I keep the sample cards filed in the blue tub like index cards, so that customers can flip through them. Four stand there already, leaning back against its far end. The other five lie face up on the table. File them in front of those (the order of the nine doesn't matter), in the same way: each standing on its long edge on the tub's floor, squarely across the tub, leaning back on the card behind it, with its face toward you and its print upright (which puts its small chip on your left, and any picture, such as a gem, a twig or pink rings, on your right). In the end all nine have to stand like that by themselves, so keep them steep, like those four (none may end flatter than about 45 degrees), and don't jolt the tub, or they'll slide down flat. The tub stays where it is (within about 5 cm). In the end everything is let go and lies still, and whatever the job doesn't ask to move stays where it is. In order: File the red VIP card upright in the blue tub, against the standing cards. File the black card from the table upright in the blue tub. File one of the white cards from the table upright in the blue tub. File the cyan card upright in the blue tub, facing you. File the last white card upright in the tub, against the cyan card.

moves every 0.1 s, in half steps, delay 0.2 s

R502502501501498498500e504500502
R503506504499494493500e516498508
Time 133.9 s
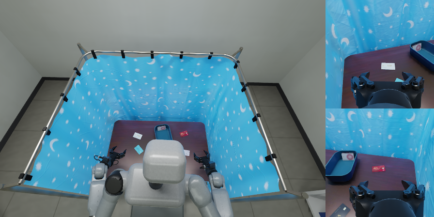C557 R581817348485558580598499520090e587749198 L418815356526558577595500468089e408772211

R505516507497490487500e534494517
R506522514498482481500e549490527
R511528519499476475500e564488537
R510532525499470470500e575484550
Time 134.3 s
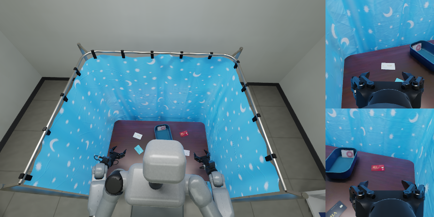C557 R582818349485559579597492525090e591748201 L418815356526558577595500468089e408772211

R507536530500464466500e584480564
R504538536500458462500e590476578
R501540541500452457500e594472593
R496542547501446455500e594470607
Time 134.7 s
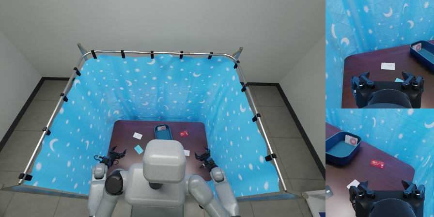C557 R584824355482563576584470545090e605745211 L418815356526558577595500468089e408772211

R490544551501442454500e588466622
R483544554502436452500e580464633
R475544557503432450500e571462647
R472546558505428451500e557458655
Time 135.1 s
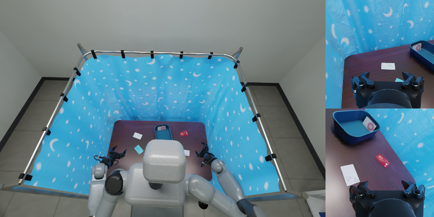C557 R584832365476568569547446570090e622739232 L418815356526558577595500468089e408772211

R465546559505424451500e542458663
R466548557504424448500e526458668
R462544557504424448500e509458671
R457548552502422452500e492462669
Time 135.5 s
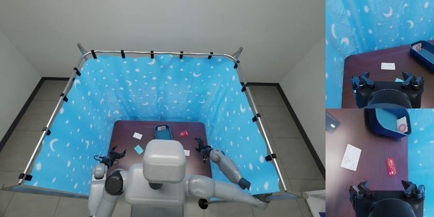C557 R579841376469576558486437576090e632732262 L418815356526558577595500468089e408772211

R463542555504422453500e476462665
R467534564507426452500e461466658
R464534558504428453500e449468647
R465530554502432456500e441472636
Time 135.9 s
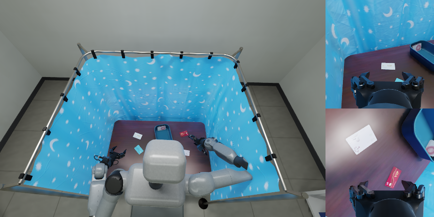C557 R573850387470585543429450549090e631724294 L418815356526558577595500468089e408772211

R468526553503436459500e434476624
R470520554505442460500e431478608
R469516552505448464500e431482595
R469512547505454469500e435486579
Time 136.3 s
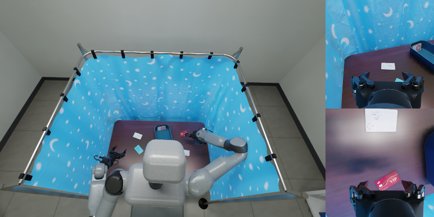C557 R567856398480592534403477507090e620719319 L418815356526558577595500468089e408772211

R474508543505462473500e440490564
R476504533502470479500e450492549
R483504525501478485500e462494534
R489502517503486490500e478498520
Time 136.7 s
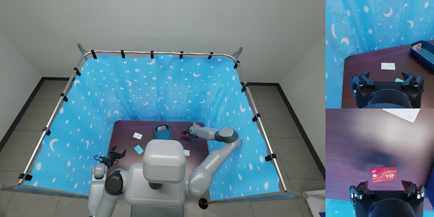C557 R562857407490594533403498477090e608716334 L418815356526558577595500468089e408772211

R495504504500494496500e491500509
R499504497
hold
hold
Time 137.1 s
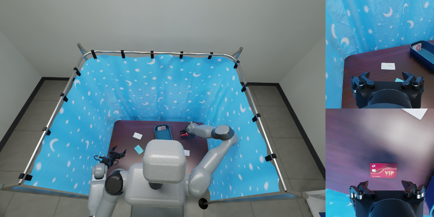C557 R561858410493594533405504469090e604716338 L418815356526558577595500468089e408772211

hold
R500520496
R499538493
R499550488501500498500
R498550490
R499538488500500496500
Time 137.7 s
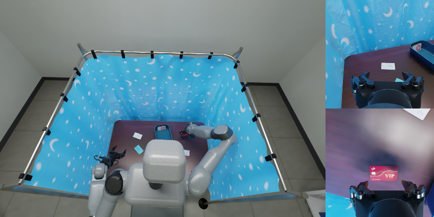C557 R561862409493594533405504469090e603718339 L418815356526558577595500468089e408772211

R499524488
R497516492
R501514494
R505510498
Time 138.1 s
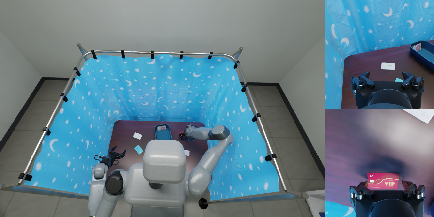C557 R561869407495594534405506469090e601722341 L418815356526558577595500468089e408772211

R508506502
R512504504
R515502506
R514504503498500504500
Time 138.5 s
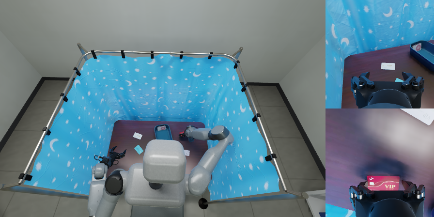C557 R562871407495594534405506469090e601723341 L418815356526558577595500468089e408772211

R513504500498500508500
R515506501498502508500
R513506500497502505500
R509504500498502504488
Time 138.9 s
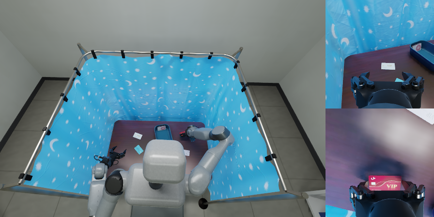C557 R563871408491594533405502468090e602724340 L418815356526558577595500468089e408772211

R507502499499502502488
R506502496500500500491
R506500496500500500493
R506492496500500500493
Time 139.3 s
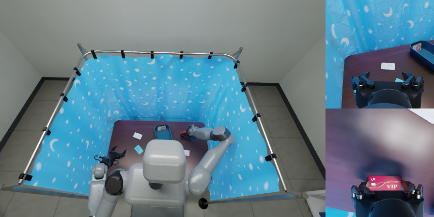C557 R563871408489594532405499469085e603724340 L418815356526558577595500468089e408772211

R506488496500502500494
R504476500500502500504
R504466502
R503468504
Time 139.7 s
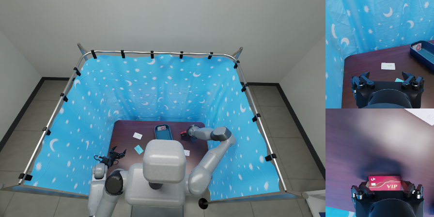C557 R564870407489594532405499469085e604723339 L418815356526558577595500468089e408772211

R503476504
R504488500
R504494500
R505498498
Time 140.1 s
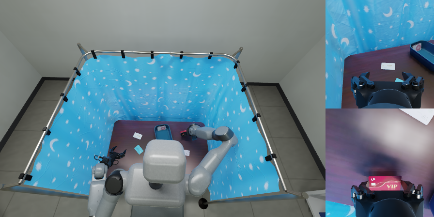C557 R564865408489594532405499469085e605720337 L418815356526558577595500468089e408772211

R504498500
R504498500
hold
hold
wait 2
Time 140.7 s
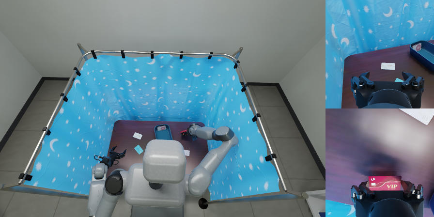C557 R564864408489594532405499469085e606719337 L418815356526558577595500468089e408772211

hold
R498492499504504506500
R497482501507508513500
R493468501510520523500
R486458502514530534500
R481456497512542542500
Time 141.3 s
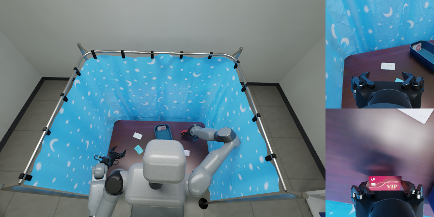C557 R564862408485592536404494474085e609720333 L418815356526558577595500468089e408772211

R479456496508548545500
R472458497505552547500
R468458497502554548500
R458460499497554550500
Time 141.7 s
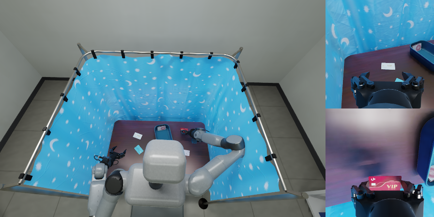C557 R559852409472582550406466503084e619722321 L418815356526558577595500468089e408772211

R453460500496554552500
R447460507493554553500
R441466506490552554500
R434466511491550552500
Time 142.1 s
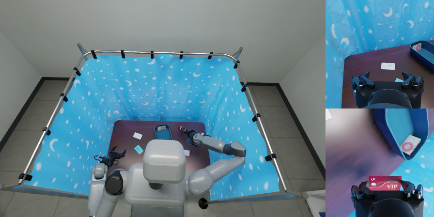C557 R551843410467571562433436538084e624728313 L418815356526558577595500468089e408772211

R430470509490546551500
R422476512489542553500
R419478512489540553500
R417488509490538551500
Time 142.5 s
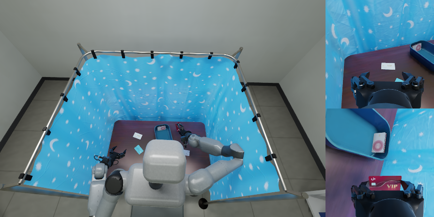C557 R539835414466563570481423560084e624735313 L418815356526558577595500468089e408772211

R413494507490536551500
R412510500485534551500
R412518495484534553500
R418526494482534552500
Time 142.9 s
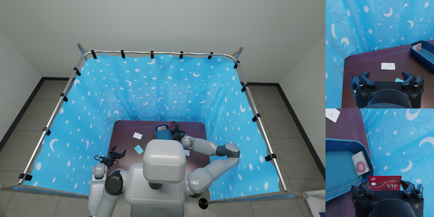C557 R524832417466556576529429565084e619746318 L418815356526558577595500468089e408772211

R422534489482534549500
R431536489484536548500
R436540485483536545500
R450546483484538544500e451572504
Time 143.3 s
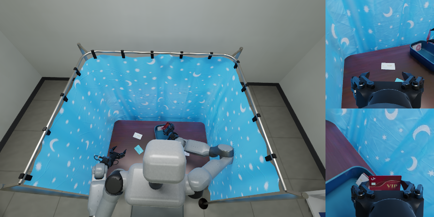C557 R511836417467551579568455558084e612760321 L418815356526558577595500468089e408772211

R460544486485540542500
R478544486487540534500
R490538488491540531500
R497530489493528521500
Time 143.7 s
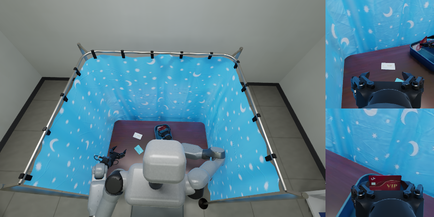C557 R504843415475550583592485537084e603774321 L418815356526558577595500468089e408772211

R500524491494520512500
R502512496496510507500
R496504498
hold
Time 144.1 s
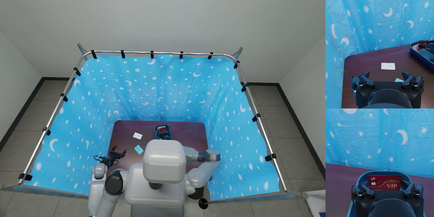C557 R504848414484551585598499519084e597782319 L418815356526558577595500468089e408772211

hold
hold
R501516507
R500532513
R498542521
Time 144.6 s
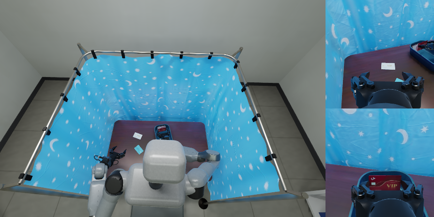C557 R504849414484551585598500519084e597783319 L418815356526558577595500468089e408772211

R493544526500498500500
R493536523
R493526521
R492514516500498500500
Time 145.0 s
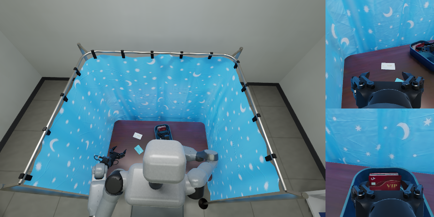C557 R504856419484551584598500519084e594784320 L418815356526558577595500468089e408772211

R494506512
R495502509
R493500505
R495498502500500500514
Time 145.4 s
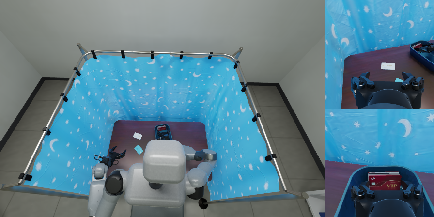C557 R504859422483551584598500520084e592785321 L418815356526558577595500468089e408772211

R495498502500500500506
R496498503
R496498503
hold
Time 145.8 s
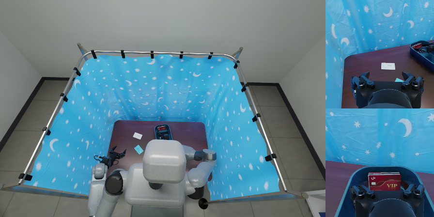C557 R503859422483551584598500520089e592785321 L418815356526558577595500468089e408772211

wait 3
R501490494
R503480486
R504472484507492499500
R507472486513488497500
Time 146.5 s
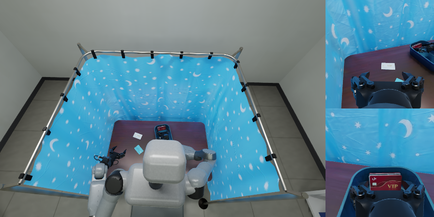C557 R503858421483551584598500520089e592785321 L418815356526558577595500468089e408772211

R512466472523476487500
R509454462532462481500
R520452447539450468500
R533452440543444459500
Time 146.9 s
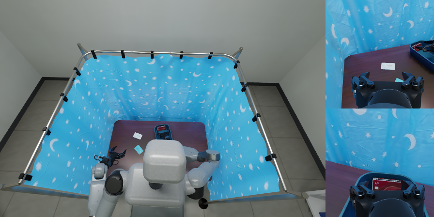C557 R502850418473540587594491533089e599780319 L418815356526558577595500468089e408772211

R540460435543442455500
R545466431543442452500
R547472425541442451500
R548476424541442451500
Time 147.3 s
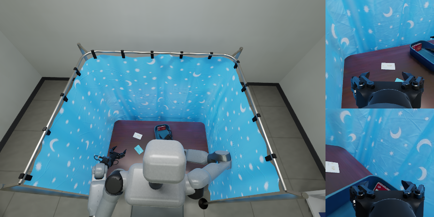C557 R504839404445524580565452559089e613767313 L418815356526558577595500468089e408772211

R550484420540442449500
R551490418538442448500
R550496416537442449500
R550502416537442449500
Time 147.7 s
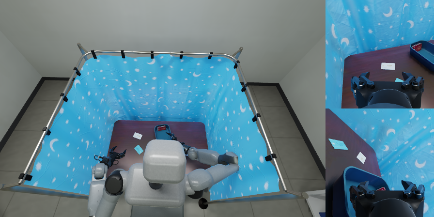C557 R510835386422527556512418557089e624751306 L418815356526558577595500468089e408772211

R548512415537442449500
R547518418537442449500
R544528419537440449500
R540530422536440451500
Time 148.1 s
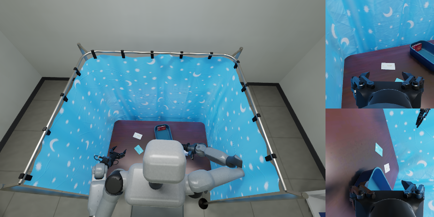C557 R518837367416547528459412525089e630740297 L418815356526558577595500468089e408772211

R536536426535440453500
R532540429535438453500
R528546436535434455500
R526548441535434457500e493486530
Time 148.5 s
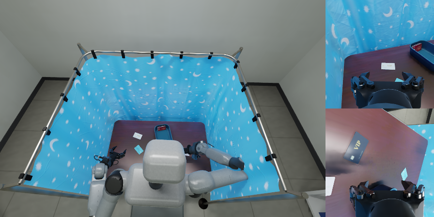C557 R527846350430571508429434476089e631735293 L418815356526558577595500468089e408772211

R522552448536432460500e489488544
R518552451537430463500
R514548464533440472500
R509544469529450479500
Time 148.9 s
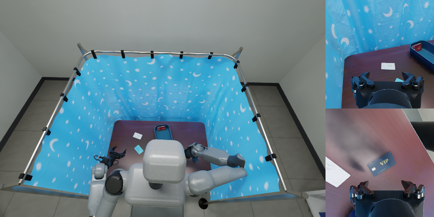C557 R534857340455589502438471427089e630734298 L418815356526558577595500468089e408772211

R507532481521468486500
R499522479510480494500e490494529
R498512490506490496500e492492520
R502504496
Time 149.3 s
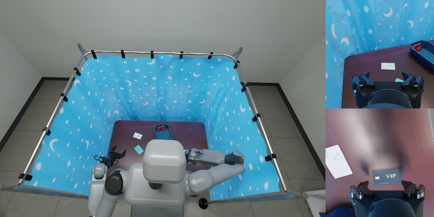C557 R536865336466594508461494408089e628734304 L418815356526558577595500468089e408772211

hold
hold
hold
hold
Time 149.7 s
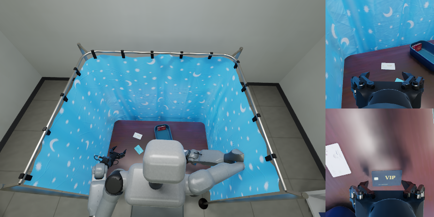C557 R536866335467594509463496407089e627734306 L418815356526558577595500468089e408772211

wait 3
R503504499497498501500
R503510499496496503500
R507514504497498501500
R508516502496500500500
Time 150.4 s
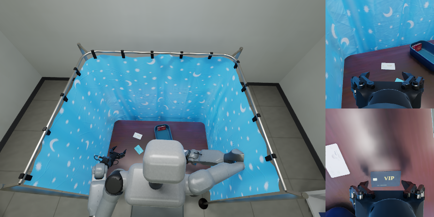C557 R536866335467594507465495407089e627734307 L418815356526558577595500468089e408772211

R504516497
R505516496
R501512489e494496512
R499508488e495496511
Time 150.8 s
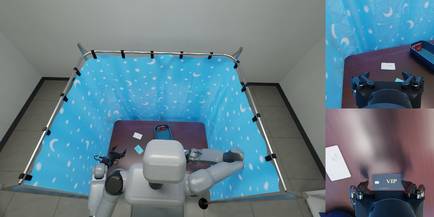C557 R537869335466594506465493406089e626734308 L418815356526558577595500468089e408772211

R497502489
R493500487502500501500
R493502487505500498500
R496506487508500497500
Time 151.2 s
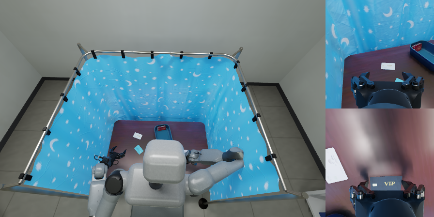C557 R537870334467594506465494406089e626734310 L418815356526558577595500468089e408772211

R497506487505500498500
R498506486503500499500
R499504493503500499488
R499502493500500500488e497498505
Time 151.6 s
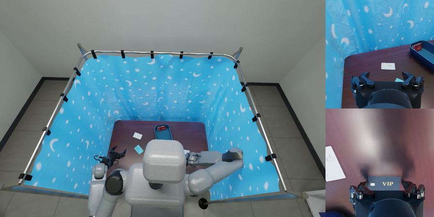C557 R536871332468594511466499406089e626735309 L418815356526558577595500468089e408772211

R502502496500502500491
R504504497498500499494
R504504497498500499494
R504504497500500500493
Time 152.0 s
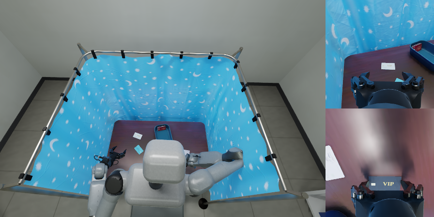C557 R536871332468594512465500406085e625735310 L418815356526558577595500468089e408772211

R504502497
R504502497498500499504
R504498497
R504492497500502500490
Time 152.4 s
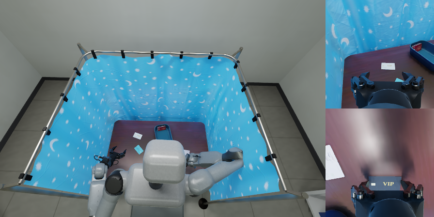C557 R536871332468594512466500406085e626735310 L418815356526558577595500468089e408772211

R503478499
R499466502500500500504
R495466504e505478491
R495472506
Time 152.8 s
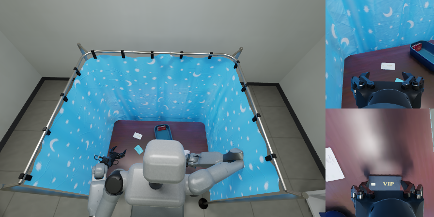C557 R537869331469594511465499406084e626734308 L418815356526558577595500468089e408772211

R497484505
R498492504
R497496501
R496496500
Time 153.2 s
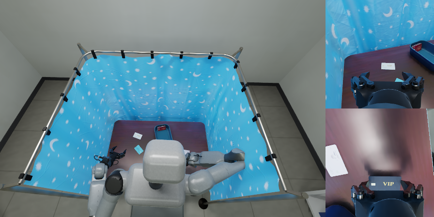C557 R537865332469594511466500406084e627731307 L418815356526558577595500468089e408772211

R496496500
R497496501
R498498504
hold
hold
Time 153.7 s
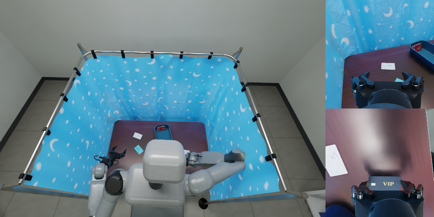C557 R537865331469594511466500406084e627731306 L418815356526558577595500468089e408772211

R498490504500506504500
R497480505499512511500
R498466512499530520500
R499458520498544526500
R501454528494560533500
R502452535491572536500
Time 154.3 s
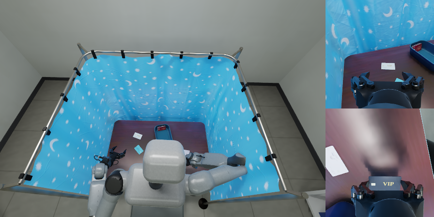C557 R535860333460591515453494412084e630730297 L418815356526558577595500468089e408772211

R507456535486576536500
R500458534483576538500
R497462537480574539500
R491462538478570538500
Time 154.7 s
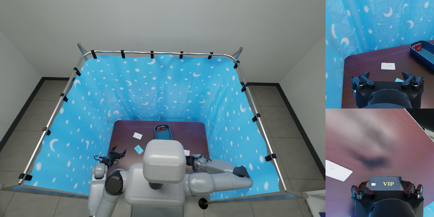C557 R534849341449580532420470448084e634730280 L418815356526558577595500468089e408772211

R486466545477564540500
R480466548477560540500
R475472552477554540500
R467474555479550541500
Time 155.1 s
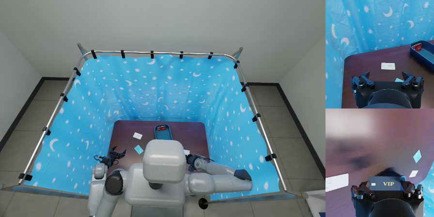C557 R532841351448570548420440500084e634730277 L418815356526558577595500468089e408772211

R464482560482548540500
R459486562482544540500
R455494565482542540500
R454496571484542539500
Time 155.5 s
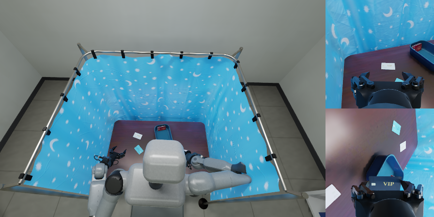C557 R526835364448562559450422538084e632732288 L418815356526558577595500468089e408772211

R448506570482540540500
R447510572481540542500
R448516575482542543500
R449522573480544544500
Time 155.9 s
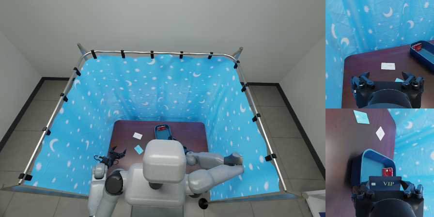C557 R519834380452555568491420559084e627741304 L418815356526558577595500468089e408772211

R448528570478546547500
R449526573478548552500
R455532565476552555500e442582538
R461532563477556558500e438582529
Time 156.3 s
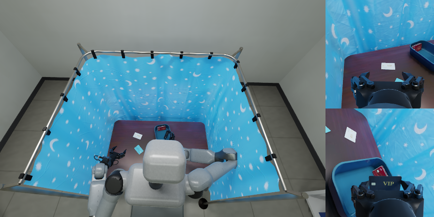C557 R512838397460551576539434565084e618755314 L418815356526558577595500468089e408772211

R464534551480556557500
R469534543480556557500
R476538526482548549500
R484534519487542538500
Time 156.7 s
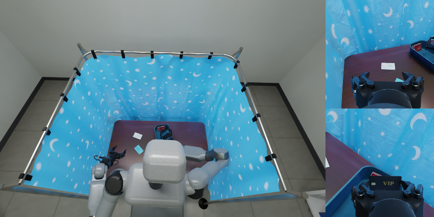C557 R507843410473549583584470546084e607771318 L418815356526558577595500468089e408772211

R488540514492528525500
R486544515494516515500
R492544520496508507500
R487540525
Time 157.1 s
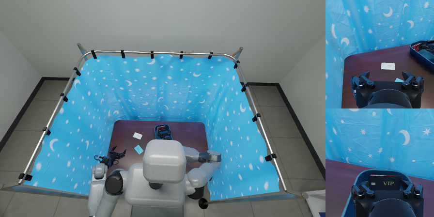C557 R505850415483550585597495523084e598782318 L418815356526558577595500468089e408772211

R490530524
R491522522
R492512516
R493506514
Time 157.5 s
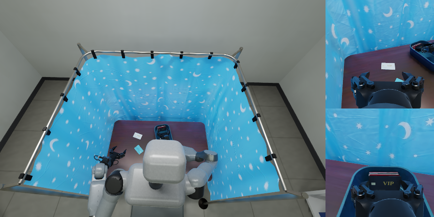C557 R504857419484551584598497521084e593785319 L418815356526558577595500468089e408772211

R493502510
R495500506
R496498503500500500514
R496498503500500500506
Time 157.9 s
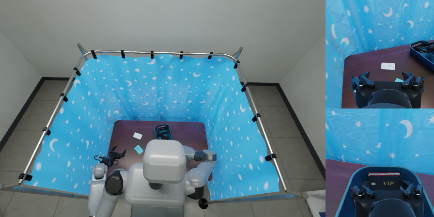C557 R503859422484551584598497521084e592786320 L418815356526558577595500468089e408772211

hold
hold
hold
hold
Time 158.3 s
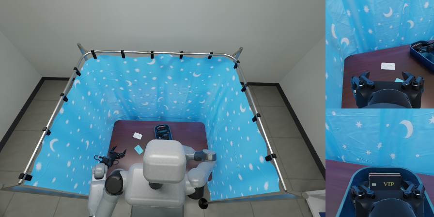C557 R503859422484551584598497521089e592786320 L418815356526558577595500468089e408772211

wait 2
R502490492
R503480486
R504476484497498501500
R507478486493498501500
R517462471485496499500
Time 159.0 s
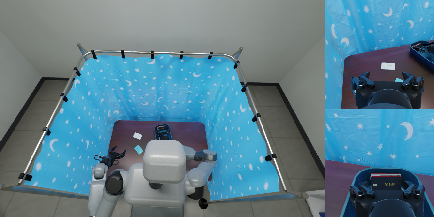C557 R502856420483552584598497521089e593785320 L418815356526558577595500468089e408772211

R524448454477494497500
R553440433467496494500
R577440416459498492500
R598452411457502491500
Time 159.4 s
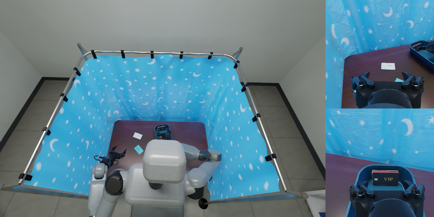C557 R506851411482565573597499525089e600779319 L418815356526558577595500468089e408772211

R609466415458504490500
R615486413458510490500e560420475
R617498416458514490500e554420478
R619516417455518491500
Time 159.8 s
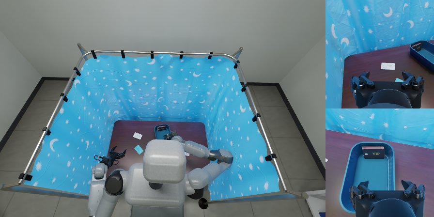C557 R523845390487587547597502524089e613766314 L418815356526558577595500468089e408772211

R619528422454524492500
R613548425453530496500
R608562430450534497500e516460495
R588572446454532497500e501472516
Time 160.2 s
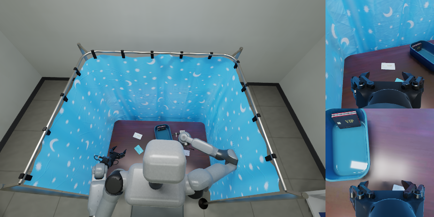C557 R545850371495599515599504509089e621755310 L418815356526558577595500468089e408772211

R567568470462526499500
R532552485474516502500
R513536496486508502500
R500520496493502501500e492496516
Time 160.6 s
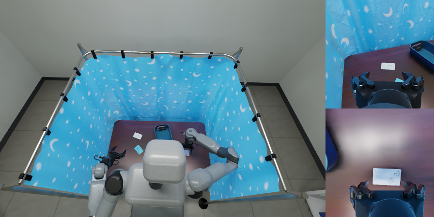C557 R560863361495599485599503488089e621752312 L418815356526558577595500468089e408772211

R498508495e497492510
hold
hold
hold
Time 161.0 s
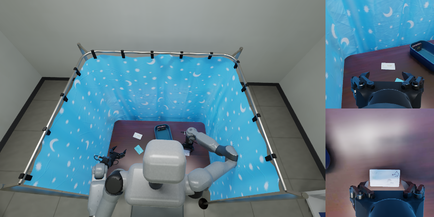C557 R561866360494598480599503486089e619752314 L418815356526558577595500468089e408772211

hold
R505508503501502503500
R511512505
R517516506501500503500
R516518508e498456526
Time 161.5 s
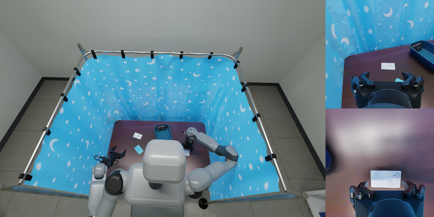C557 R561867361492598481599505486089e619752315 L418815356526558577595500468089e408772211

R517514511
R508510511
R496506507
R492506503
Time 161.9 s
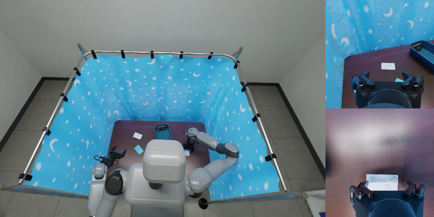C557 R563870362491598481599506486089e619747318 L418815356526558577595500468089e408772211

R488504501e490488520
R487504500e488486523
R487504500498500495500
R487506500497500492500
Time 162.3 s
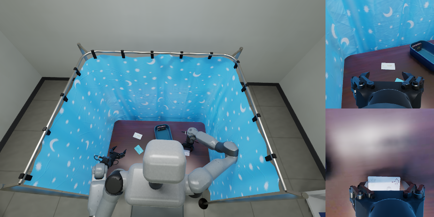C557 R562871363492598482599506485090e617746321 L418815356526558577595500468089e408772211

R489506499496498494500
R494506499498500495500
R496506500500500496487
R495504497500498500487
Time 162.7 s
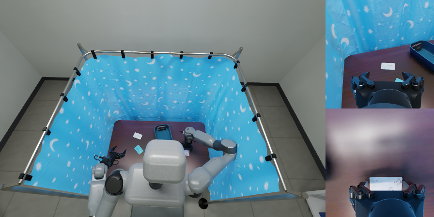C557 R560871363497598480599500485090e615746324 L418815356526558577595500468089e408772211

R497502496500500500490
R497504496500500500493
R497504496500500500493
R498504495499500502494
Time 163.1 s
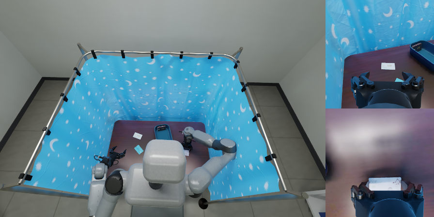C557 R560871364498598480599499486085e614746325 L418815356526558577595500468089e408772211

R498504495499500502504
R498504495
R497498496
R497492496e500486504
R498480495e504480502
R502468501
R504472502
R504478502
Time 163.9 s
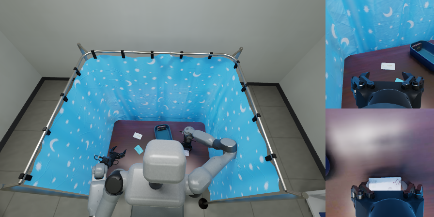C557 R559869363497598480599500486084e614744326 L418815356526558577595500468089e408772211

R503488499
R502496501
hold
hold
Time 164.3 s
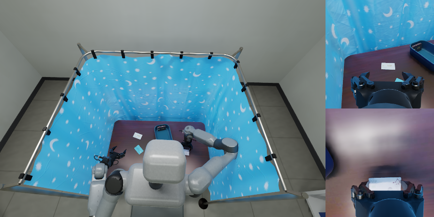C557 R559865363497598480599500486084e616742325 L418815356526558577595500468089e408772211

R500490500505500498500
R499482502510500498500
R483458511524492501500
R473442522535486502500
R446430535542478506500
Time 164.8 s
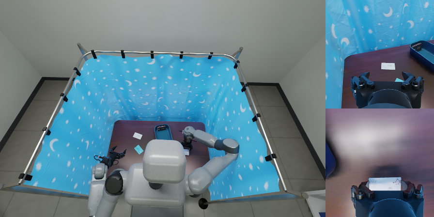C557 R559863364499599486599500487084e617740323 L418815356526558577595500468089e408772211

R432430548546474506500
R417436556546474506500e501482503
R413444559545476505500e491488518
R408454565545478505500
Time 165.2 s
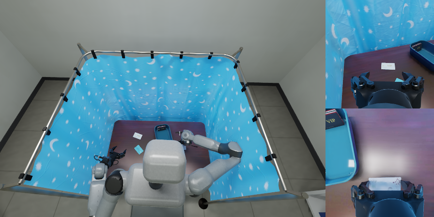C557 R548849374496598518600504503084e621737318 L418815356526558577595500468089e408772211

R401462566544480507500
R401476561543484509500
R401484561542488510500
R404500556539492511500
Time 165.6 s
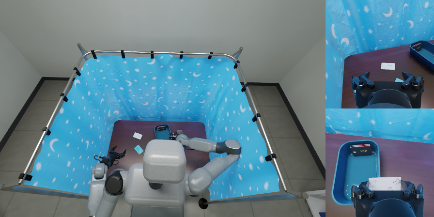C557 R531839391488586550598504517084e617738323 L418815356526558577595500468089e408772211

R407508558539494511500
R423530548534498508500
R435546543532502508500
R456560529529504504500
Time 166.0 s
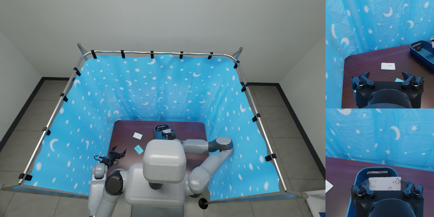C557 R513836406480564574597505523084e608747331 L418815356526558577595500468089e408772211

R470568518527504500500
R484570514517502498500
R489570512511502497500
R492554520505500498500
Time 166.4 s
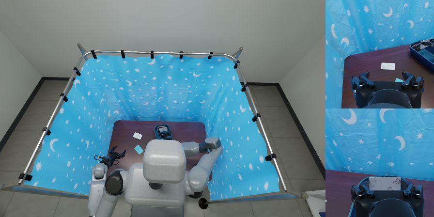C557 R506845414481545587598503520084e596761336 L418815356526558577595500468089e408772211

R489550521
R492532525
R492522520
R493512514
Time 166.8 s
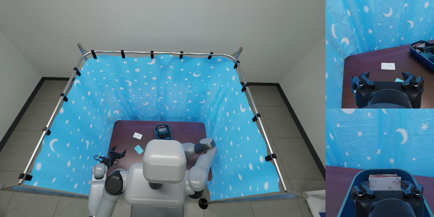C557 R505855418481543589598501520084e590768337 L418815356526558577595500468089e408772211

R495508511
R495504506e497514492
R495504502e500514491
R498504499499502502514
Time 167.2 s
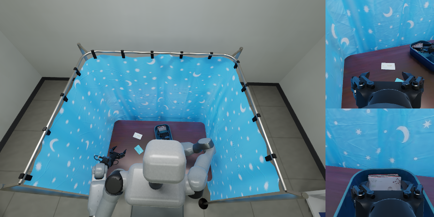C557 R504857422481542589598501520084e588769338 L418815356526558577595500468089e408772211

R503504499500502500506
hold
hold
hold
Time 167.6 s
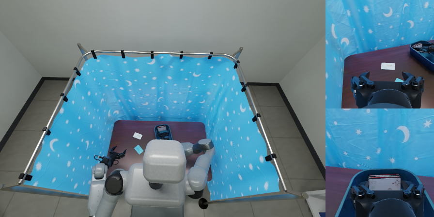C557 R503857422482542589598501520089e588771337 L418815356526558577595500468089e408772211

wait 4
R503490495 L504504502501496494500
R504480488 L507506504502490488500
R505474487496500500500 L515518510502478474500e530508493
R506474488491502500500 L521526515503468463500e543512491
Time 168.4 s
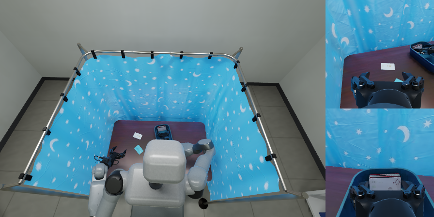C557 R503857421482542589598501519089e588770337 L418816356526557578595497470089e410773211

R516450486482512504500 L532540512499458450500
R523430482473520509500 L539546516495448439500
R555414494468528510500 L544548520491444435500e624546512
R591416506464534509500 L544548520486444435500e573524511
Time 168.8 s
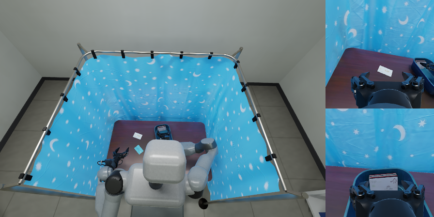C557 R505851416486553584599505513089e593765337 L423822359520549585595468497089e423778210

R621438531465540507500 L546554515481446436500
R631462547465542507500 L549556514478446437500
R632492554463542510500 L550556517473448439500e493530526
R629506560464542513500 L551558515469450441500e487540538
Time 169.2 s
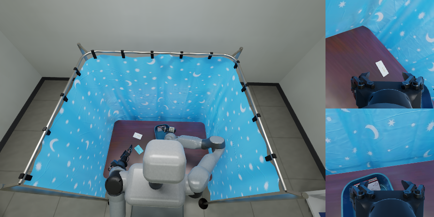C557 R523841416502575566598510486089e601755335 L430833363507553585561431538089e439785213

R607520550468538515500 L548554516467452442500
R582524542471532517500 L546556515465452441500
R545522526479520514500 L538554517461452444500e496562577
R522514518489512508500 L536556514459454445500e489562587
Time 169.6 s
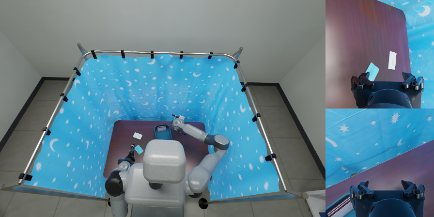C557 R546844424509590542590511457089e604751335 L439846365503571571506429570089e440793222

R501506507495502504500 L528548515458456447500
R496502503 L524548510455456448500
L512538511461460457500e488540584
L504532509466468465500e473528569
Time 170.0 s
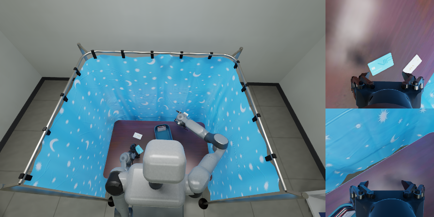C557 R550847427507594534586512450089e603751336 L446857365515587547455463582089e441805239

L500522504476482476500
L497514505485488486500
L499506502492494494500e471502512
Le470500501
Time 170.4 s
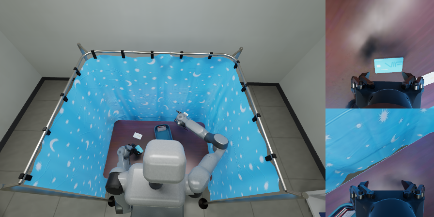C557 R550847427506594534586512450089e603751336 L448863366528590532435494575089e439810251

hold
hold
hold
hold
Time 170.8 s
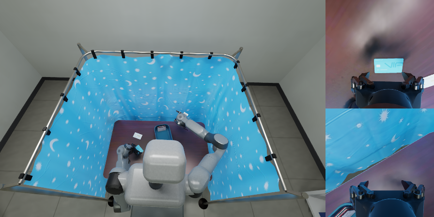C557 R550847427506594534586513450089e603751336 L448863367529591531433496574089e436811253

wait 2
L496512500502500501500
L492526498504500502500
L493530492503500504500e468490479
L496528491e454490481
L495522493
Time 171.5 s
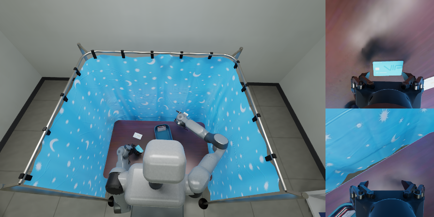C557 R550847427506594534586513450089e603751336 L447866367528590533433494574089e435810251

L499516497
L496508503e462494499
L495504506e452494502
L490504506
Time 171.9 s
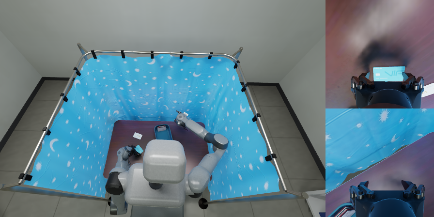C557 R550847427506594534586513450089e603751336 L446870366528590533433494574089e430809249

L493504510
L491506509495500497500
L492506507494500495500e468500524
L490508506494498495500e466498518
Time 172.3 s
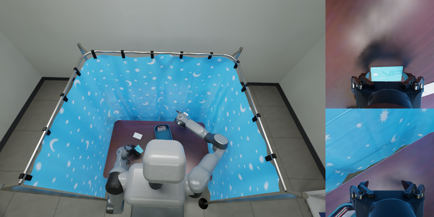C557 R550847427506594534586513450089e603751336 L445871367529590532434495575090e424808251

L491508504495500497500
L494506504496500500487
L497504501497500501487
L499506497500500500491
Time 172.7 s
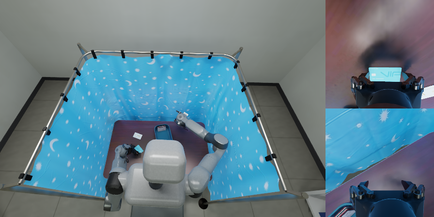C557 R550847427506594534586513450089e603751336 L444871368532590529433500575088e419808254

L500506496500500500493
L500500496497500501493e487496500
L500496496497500501493e484496501
L499482497
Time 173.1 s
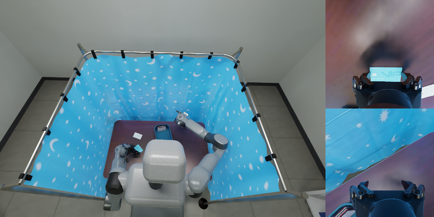C557 R550847427506594534586513450089e603751336 L444871369532590529433500574084e418808255

L501470498
L501470503
L499476502
L499486502
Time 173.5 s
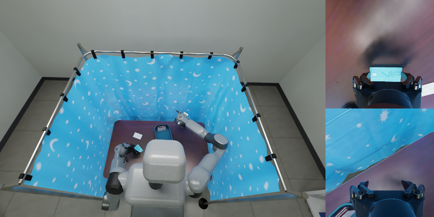C557 R550847427506594534586513450089e603751336 L444868368532591528433501574084e416808255

L498494504
hold
hold
L503486504506500501490
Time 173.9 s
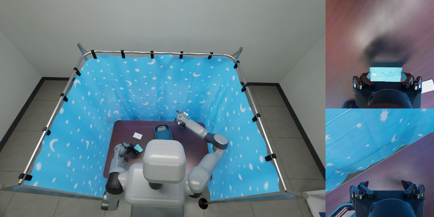C557 R550847427506594534586513450089e603751336 L444865368532591528433500575084e415808255

L505474507512502504490
L528452519522516509504
L548436534530530516500
L576426548534550526490
L595424560536564534490
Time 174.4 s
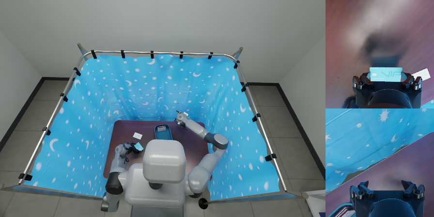C557 R550847427506594534586513450089e603751336 L447859371529589536439488579084e414807255

L611426568539570538504e464506605
L612434567537570542500e476504620
L613442565535568545490
L609450568538566549490
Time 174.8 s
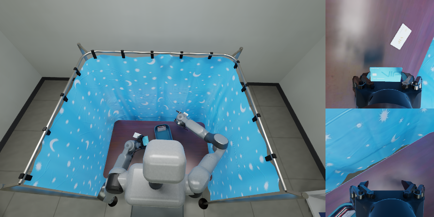C557 R550847427506594534586513450089e603751336 L466845384524585547486455588084e407807270

L605468563535562554504
L597484561533558558500
L588504557531554561490
L575522552530550565490
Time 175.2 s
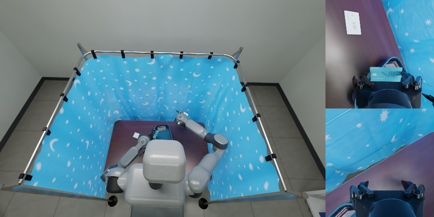C557 R550847427506594534586513450089e603751336 L487836397517579559545440566084e407806297

L562540545526544572504
L550548542525536574500
L535554529519526568490e572498544
L515556519514516559490e570504522
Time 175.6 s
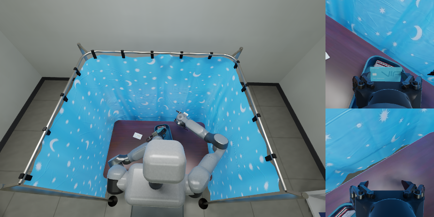C557 R550847427506594534586513450089e603751336 L501840408502569572588464532084e417803316

L504544509508508540504
L499528506504504527500
L498508508503500513490
hold
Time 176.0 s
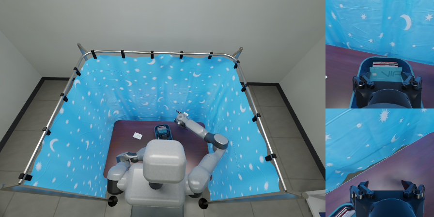C557 R550847427506594534586513450089e603751336 L504850411487560579598496520084e428803322

L501496503502500501504
L501496503
L501496503500500500490
hold
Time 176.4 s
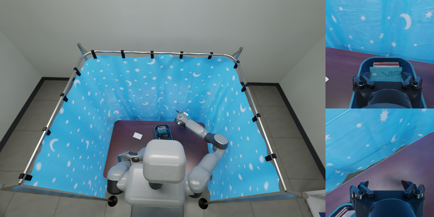C557 R550847427506594534586513450089e603751336 L504850412484559579598500520084e430802322

L500498500500500500504e502504492
Le502506492
L502504496500500500490
hold
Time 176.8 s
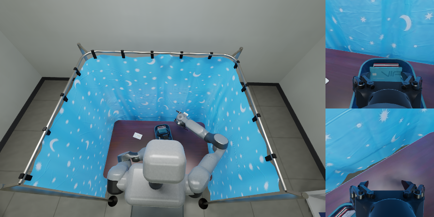C557 R550847427506594534586513450089e603751336 L504850412484559579598500520084e430802322

L501502498500500500504
hold
L500500500500500500490
hold
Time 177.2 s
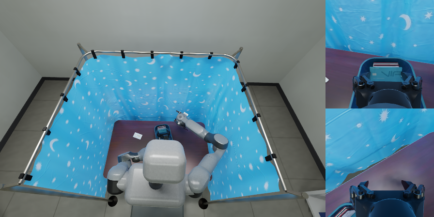C557 R550847427506594534586513450089e603751336 L504850412484559579598500520084e430803322

L500500500500500500504
hold
L498512508500500500490
L499524515
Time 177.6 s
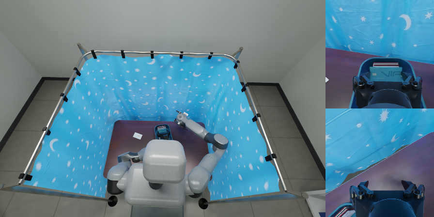C557 R550847427506594534586513450089e603751336 L504850412484559579598500520084e430803322

L494534524500498500504
L494538529
L492528529502498501490
L491518527e509502500
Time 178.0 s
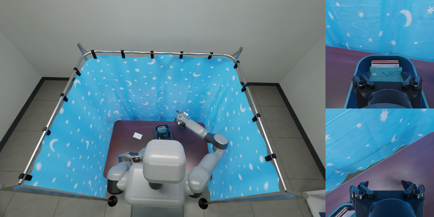C557 R550847427506594534586513450089e603751336 L505856415485559579598499519084e432803322

L493508521500500500504
L494506512
L496504507500500500490
L496500507
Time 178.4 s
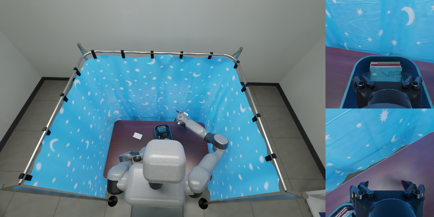C557 R550847427506594534586513450089e603751336 L504859419485559580598499520084e433803322

L497498505500498500514
L497498505500498500506
L500496504
L498496504
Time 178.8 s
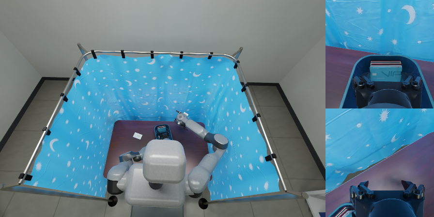C557 R550847427506594534586513450089e603751336 L503860420484559579598499520086e433803322

hold
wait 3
L501494498500504500500
L504486497498506499500
L505470491493516501500
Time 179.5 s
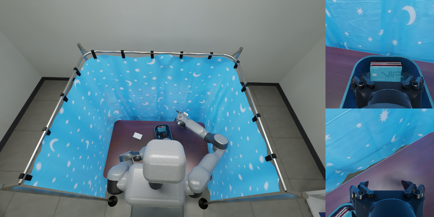C557 R550847427506594534586513450089e603751336 L503859420484559579598499520089e433803323

L506456488490526502500
L489434486486544509500
L476422481480558517500
L446420483478554520500
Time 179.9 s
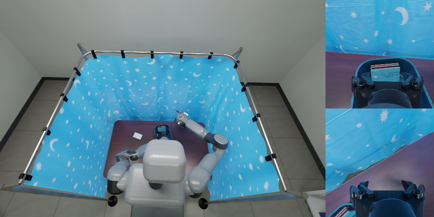C557 R550847427506594534586513450089e603751336 L503854418495565576600503504089e424799325

L428430483476550521500
L401456483468538519500e376328584
L379470490465526520500e389266598
L361494494465514520500
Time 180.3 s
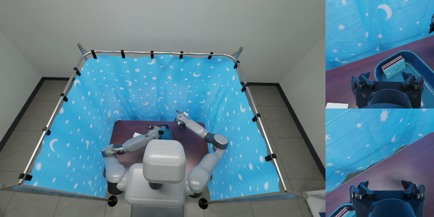C557 R550847427506594534586513450089e603751336 L491843412512580559593512465089e401782333

L354516495462504517500
L354544490460494513500e499324538
L352552498462488512500e530350538
L369572498463484510500
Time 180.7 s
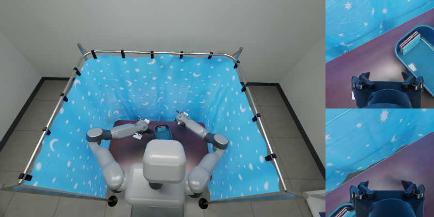C557 R550847427506594534586513450089e603751336 L467844407509595531588507453089e388741347

L383584496464484509500
L418578494467488508500e616460560
L436562501473490509500e642474560
L464536509485494508500
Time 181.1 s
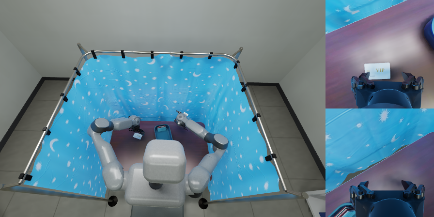C557 R550847427506594534586513450089e603751336 L445859403505600503592497461089e399722356

L469522509491498509500
L489512499494498504500e547502513
L490508497
L493504496
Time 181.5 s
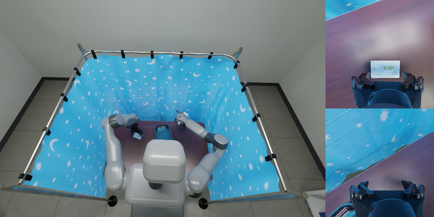C557 R550847427506594534586513450089e603751336 L440866404501600491594496465089e419719363

L498502499
hold
L499502497
L498502495
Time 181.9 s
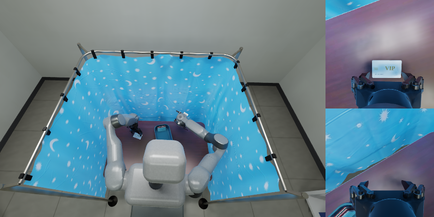C557 R550847427506594534586513450089e603751336 L439866404500600491594497465089e421719364

L500502496
hold
hold
hold
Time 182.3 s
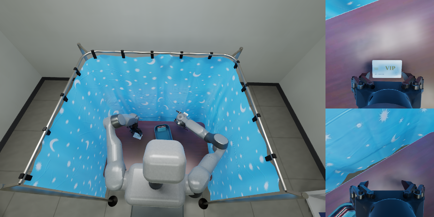C557 R550847427506594534586513450089e603751336 L439866404500600491594497465089e422720364

hold
L501506507499502497500
L501512516
L496514521499500497500
L498514521
L495514518
L500512513
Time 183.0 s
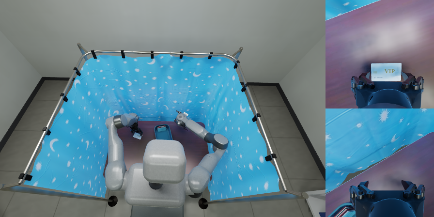C557 R550847427506594534586513450089e603751336 L440869406503599489593493465089e425722365

L504508506
L506504501
L510504498
L513504496
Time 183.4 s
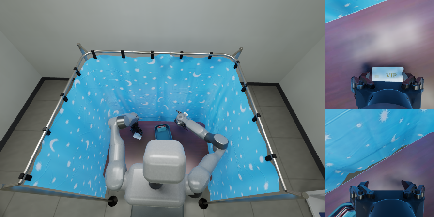C557 R550847427506594534586513450089e603751336 L440870407503599489593494465089e428725366

L516506495503500504500
L518506496504500506500
L519506494503502504500
L514508494503502504500
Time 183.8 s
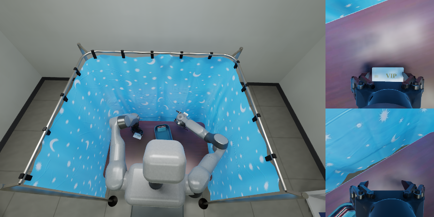C557 R550847427506594534586513450089e603751336 L441871407499600491594498465090e429724366

L513508493502500501487
L513508493501500498487
L511508497501500498491
L505510496
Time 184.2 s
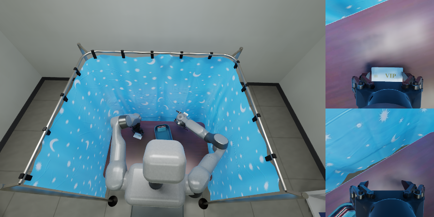C557 R550847427506594534586513450089e603751336 L442870407496600492594501465084e431723366

L505508498
L505508496
L505510496
L505510496
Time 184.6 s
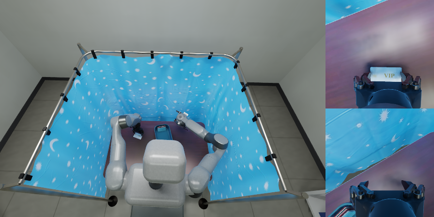C557 R550847427506594534586513450089e603751336 L442870407496600492594501465080e431723366

L505508496
L505504496
L505498496
L502484496
L502472496
L501470503
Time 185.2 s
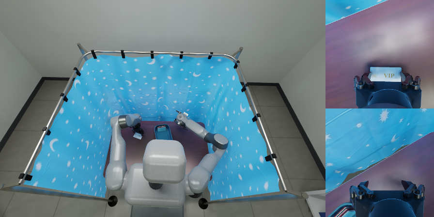C557 R550847427506594534586513450089e603751336 L443870407496600492593501464079e431722366

L499476506e484482496
L498486504e486492497
L500494504
L500496504
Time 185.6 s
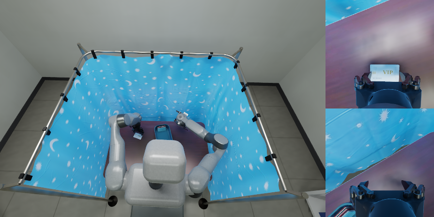C557 R550847427506594534586513450089e603751336 L443866406496600492593500464078e430718365

L498496504
L498496504
L500496504
L500498504
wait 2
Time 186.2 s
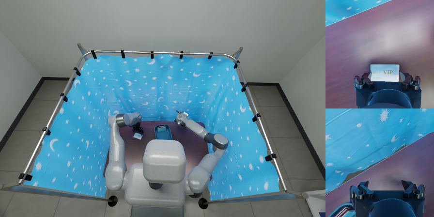C557 R550847427506594534586513450089e603751336 L443865406497600492593500464078e429718365

L495504504501500494511
L492508507501500489512
L486518506498500490508
L488526505497500492500
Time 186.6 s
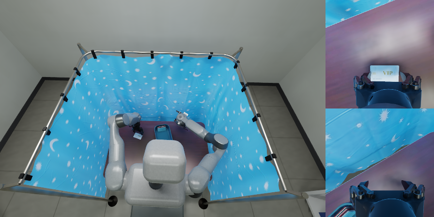C557 R550847427506594534586513450089e603751336 L443865407500600493593498464084e428719365

L492526503
L496524500
L505516496e519512503
L510510494e521506504
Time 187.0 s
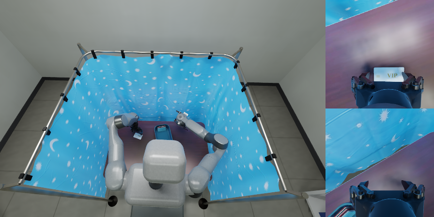C557 R550847427506594534586513450089e603751336 L441869408504600492593493464089e425723365

L510504494
L513504493499500502500
L515506492500500504500
L514508491503500508500
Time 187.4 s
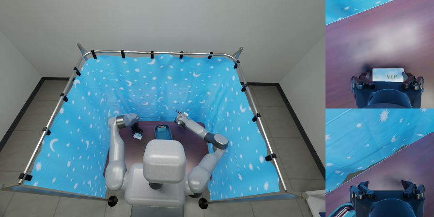C557 R550847427506594534586513450089e603751336 L442870408504600492593494464089e428724365

L511508492501500507500
L512508490500502504500
L509508491
L507508490
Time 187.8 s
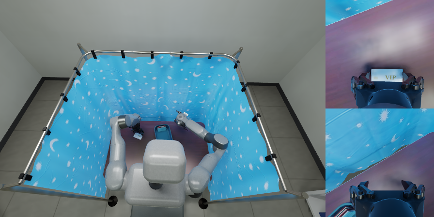C557 R550847427506594534586513450089e603751336 L443871408498600494594500465089e431723366

L507508490
L507508490
L507508490
L507508490
L507508490
L507508490
L507508490
L507508490
L507508490
L507508490
L507508490
L503502495
L499494497
L502494496
L502494496
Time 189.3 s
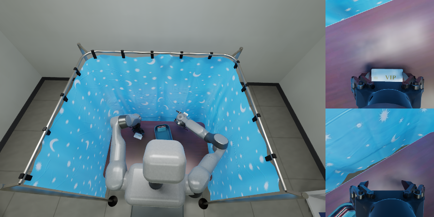C557 R550847427506594534586513450089e603751336 L443871408498600494593500464090e431723366

L503498495
L502502496
L501506498e489508499
L501510498e488512498
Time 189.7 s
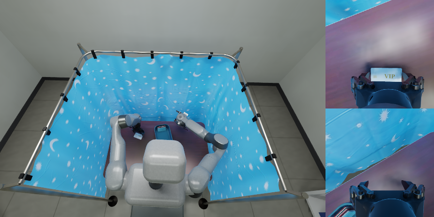C557 R550847427506594534586513450089e603751336 L443870407498600494593500464090e431722366

L500512496
L500510496
L499506497
L499504497
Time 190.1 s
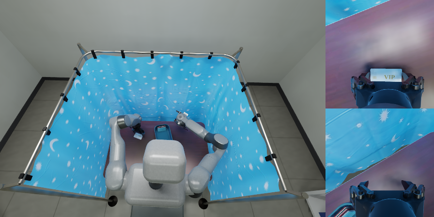C557 R550847427506594534586513450089e603751336 L444871408498600494593500464090e430723366

L499504497
L500504496
L501502498
L501502498
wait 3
L501502498500500500488
L499502497500500500488
L501500498500500500490
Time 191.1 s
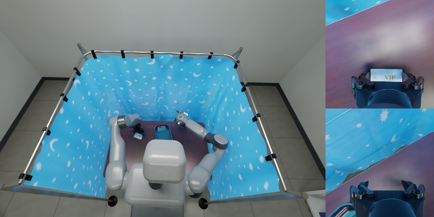C557 R550847427506594534586513450089e603751336 L443871408498600494593500464089e430724366

L501500498500500500493
L499500497500500500493
L499500497500500500493
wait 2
L501494498
L501488498
L500476500
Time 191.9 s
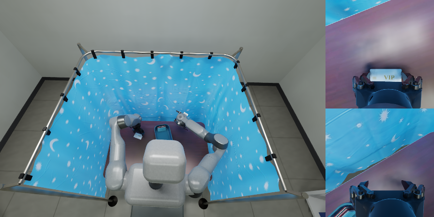C557 R550847427506594534586513450089e603751336 L444871408498600494593500464084e429723366

L497464505
L498466508
L498472504
L496484503
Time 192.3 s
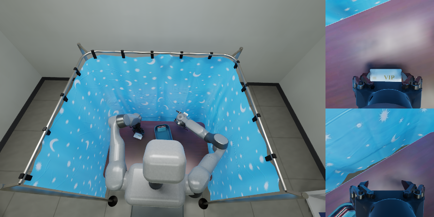C557 R550847427506594534586513450089e603751336 L444867407498600493593499464084e429720365

L497490505
L498494504
L497494505
L497494505
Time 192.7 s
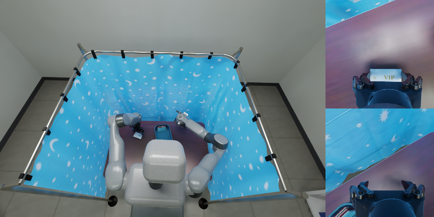C557 R550847427506594534586513450089e603751336 L444865407498600493593499464084e429718365

L497494505
L498496504
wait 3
L502494501504500502490
L502488501508500502490
L515468501520508506504
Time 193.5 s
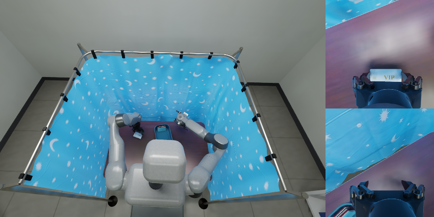C557 R550847427506594534586513450089e603751336 L443864407497600494593500464084e429716365

L527452500529512510500
L564432495536524517490e502428483
L589422494544534523490e510440485
L624426492545534517504
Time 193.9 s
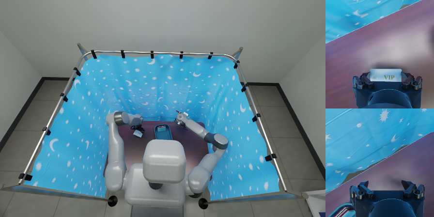C557 R550847427506594534586513450089e603751336 L446856410490599514590515460084e431706363

L626434495546532515500
L623450505545520505490e525524508
L624464512543508495490e497562519
L622492511538490475504
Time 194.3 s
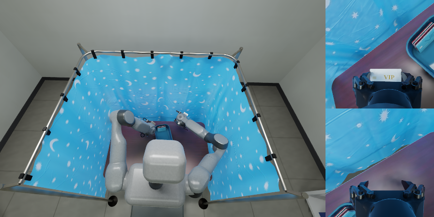C557 R550847427506594534586513450089e603751336 L468840413484584551577543453084e439699362

L628508510536484460500
L600520507534480459490e495626518
L584530498531478462490e486644513
L562542485525474461504
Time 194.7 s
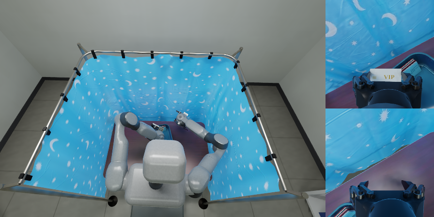C557 R550847427506594534586513450089e603751336 L492836418493566574587540472084e442714365

L558536483525476461500
L539536477524476467490e514614485
L524538474522476471490e507620477
L507542472515478476504
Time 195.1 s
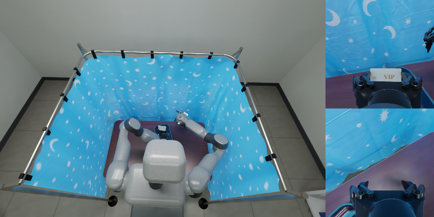C557 R550847427506594534586513450089e603751336 L505841417496550586598517495084e444738365

L503530477513482484500
L501518485509488491490e506550483
L497516487504494497490e509522491
L496510494501496498504
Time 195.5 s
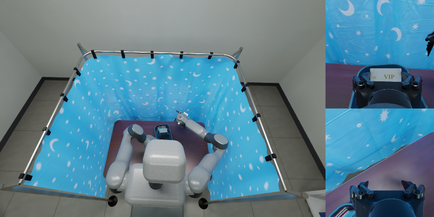C557 R550847427506594534586513450089e603751336 L507847413490540591599502511084e447754362

hold
L504498500500500500490
L503500499
L503500499500500500504
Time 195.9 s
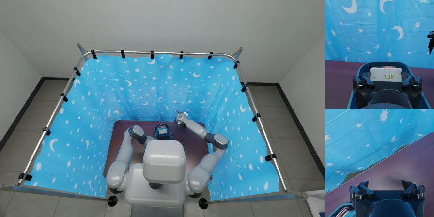C557 R550847427506594534586513450089e603751336 L506849411488540591599501513084e448756361

hold
L502500501500500500490
hold
L500500500500500500504
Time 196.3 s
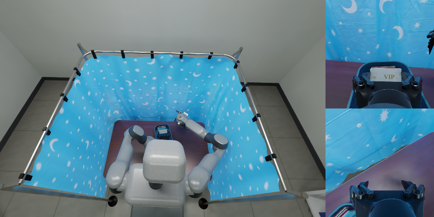C557 R550847427506594534586513450089e603751336 L506849411488540591599501513084e448756361

hold
L501500498500500500490
L496508507
L495516513500498500504
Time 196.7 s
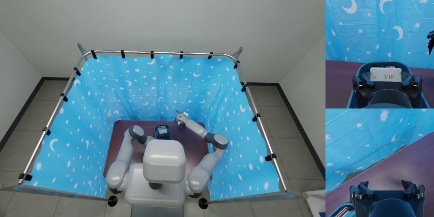C557 R550847427506594534586513450089e603751336 L506848412488540591599501513084e448757361

L489524521500494500500e475548483
L489528526500492500490e470562475
L484532523498490499490
L488526523500492500504
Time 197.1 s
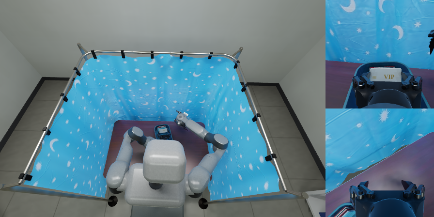C557 R550847427506594534586513450089e603751336 L506851415487539591599501514084e446761359

L490518520e484542478
L494514515500496500490e474546476
L490516506
L496510507498498499504
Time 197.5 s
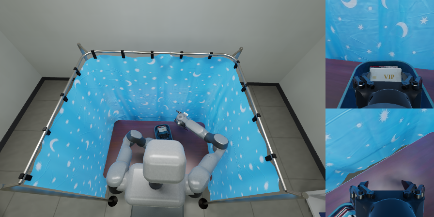C557 R550847427506594534586513450089e603751336 L504855419483539590598501518084e443769356

L497506505e480528483
L496504503500500500490e475536478
L493510496498498499514
L496504498500500500506
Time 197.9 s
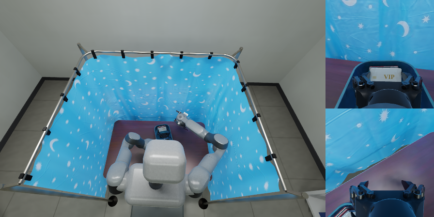C557 R550847427506594534586513450089e603751336 L504856421483540590598501519084e441774353

Le485526481
L496502500e481532477
L496508495
hold
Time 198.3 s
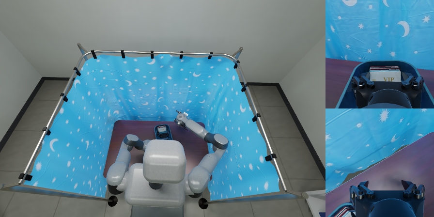C557 R550847427506594534586513450089e603751336 L503857421483539590598501519089e438778350

L501496503
L501496503
hold
hold
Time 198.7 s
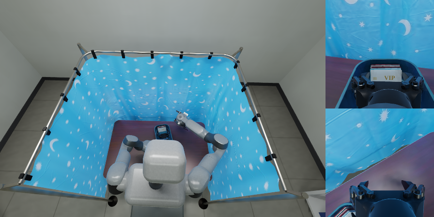C557 R550847427506594534586513450089e603751336 L503857421482540590598500519089e437780349

hold
hold
hold
L502494492496500500500
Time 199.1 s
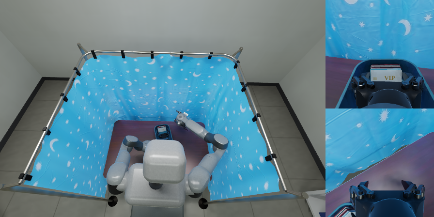C557 R550847427506594534586513450089e603751336 L503857421482540590598501519089e437780349

L502486483490500497500
L508466471482502495500
L511450461476504494500e454490501
L518438451472508493500e446490499
L519438442468510492500
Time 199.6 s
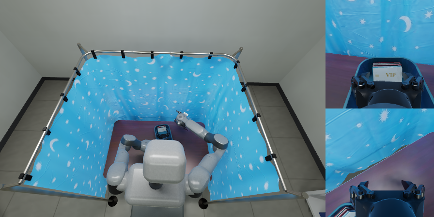C557 R550847427506594534586513450089e603751336 L503854416483549585598502518089e432778350

L520438447470514493500
L518438457476516494500
L512456468484512496500
L509468478488508496500
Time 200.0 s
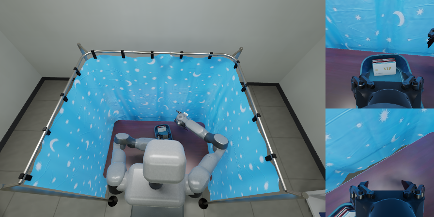C557 R550847427506594534586513450089e603751336 L506843404492568573600502510089e423774351

L503484490494504499500
L501490503e498488508
hold
L501496503
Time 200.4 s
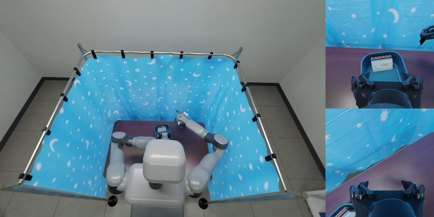C557 R550847427506594534586513450089e603751336 L507839400496574568600501505089e419771352

hold
hold
hold
hold
hold
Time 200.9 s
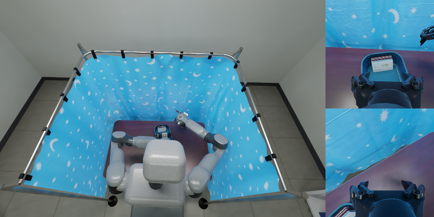C557 R550847427506594534586513450089e603751336 L507838400496573568600501505089e419770352

hold
hold
hold
hold
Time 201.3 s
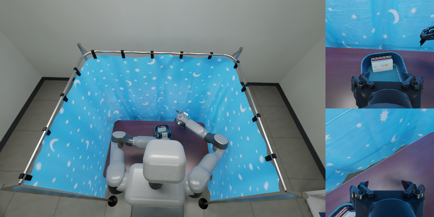C557 R550847427506594534586513450089e603751336 L507838400496573568600501505089e419770353

hold
hold
hold
hold
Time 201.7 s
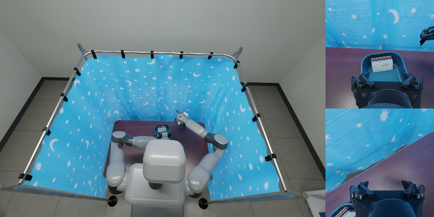C557 R550847427506594534586513450089e603751336 L507838400496573568600501505089e419770353

done
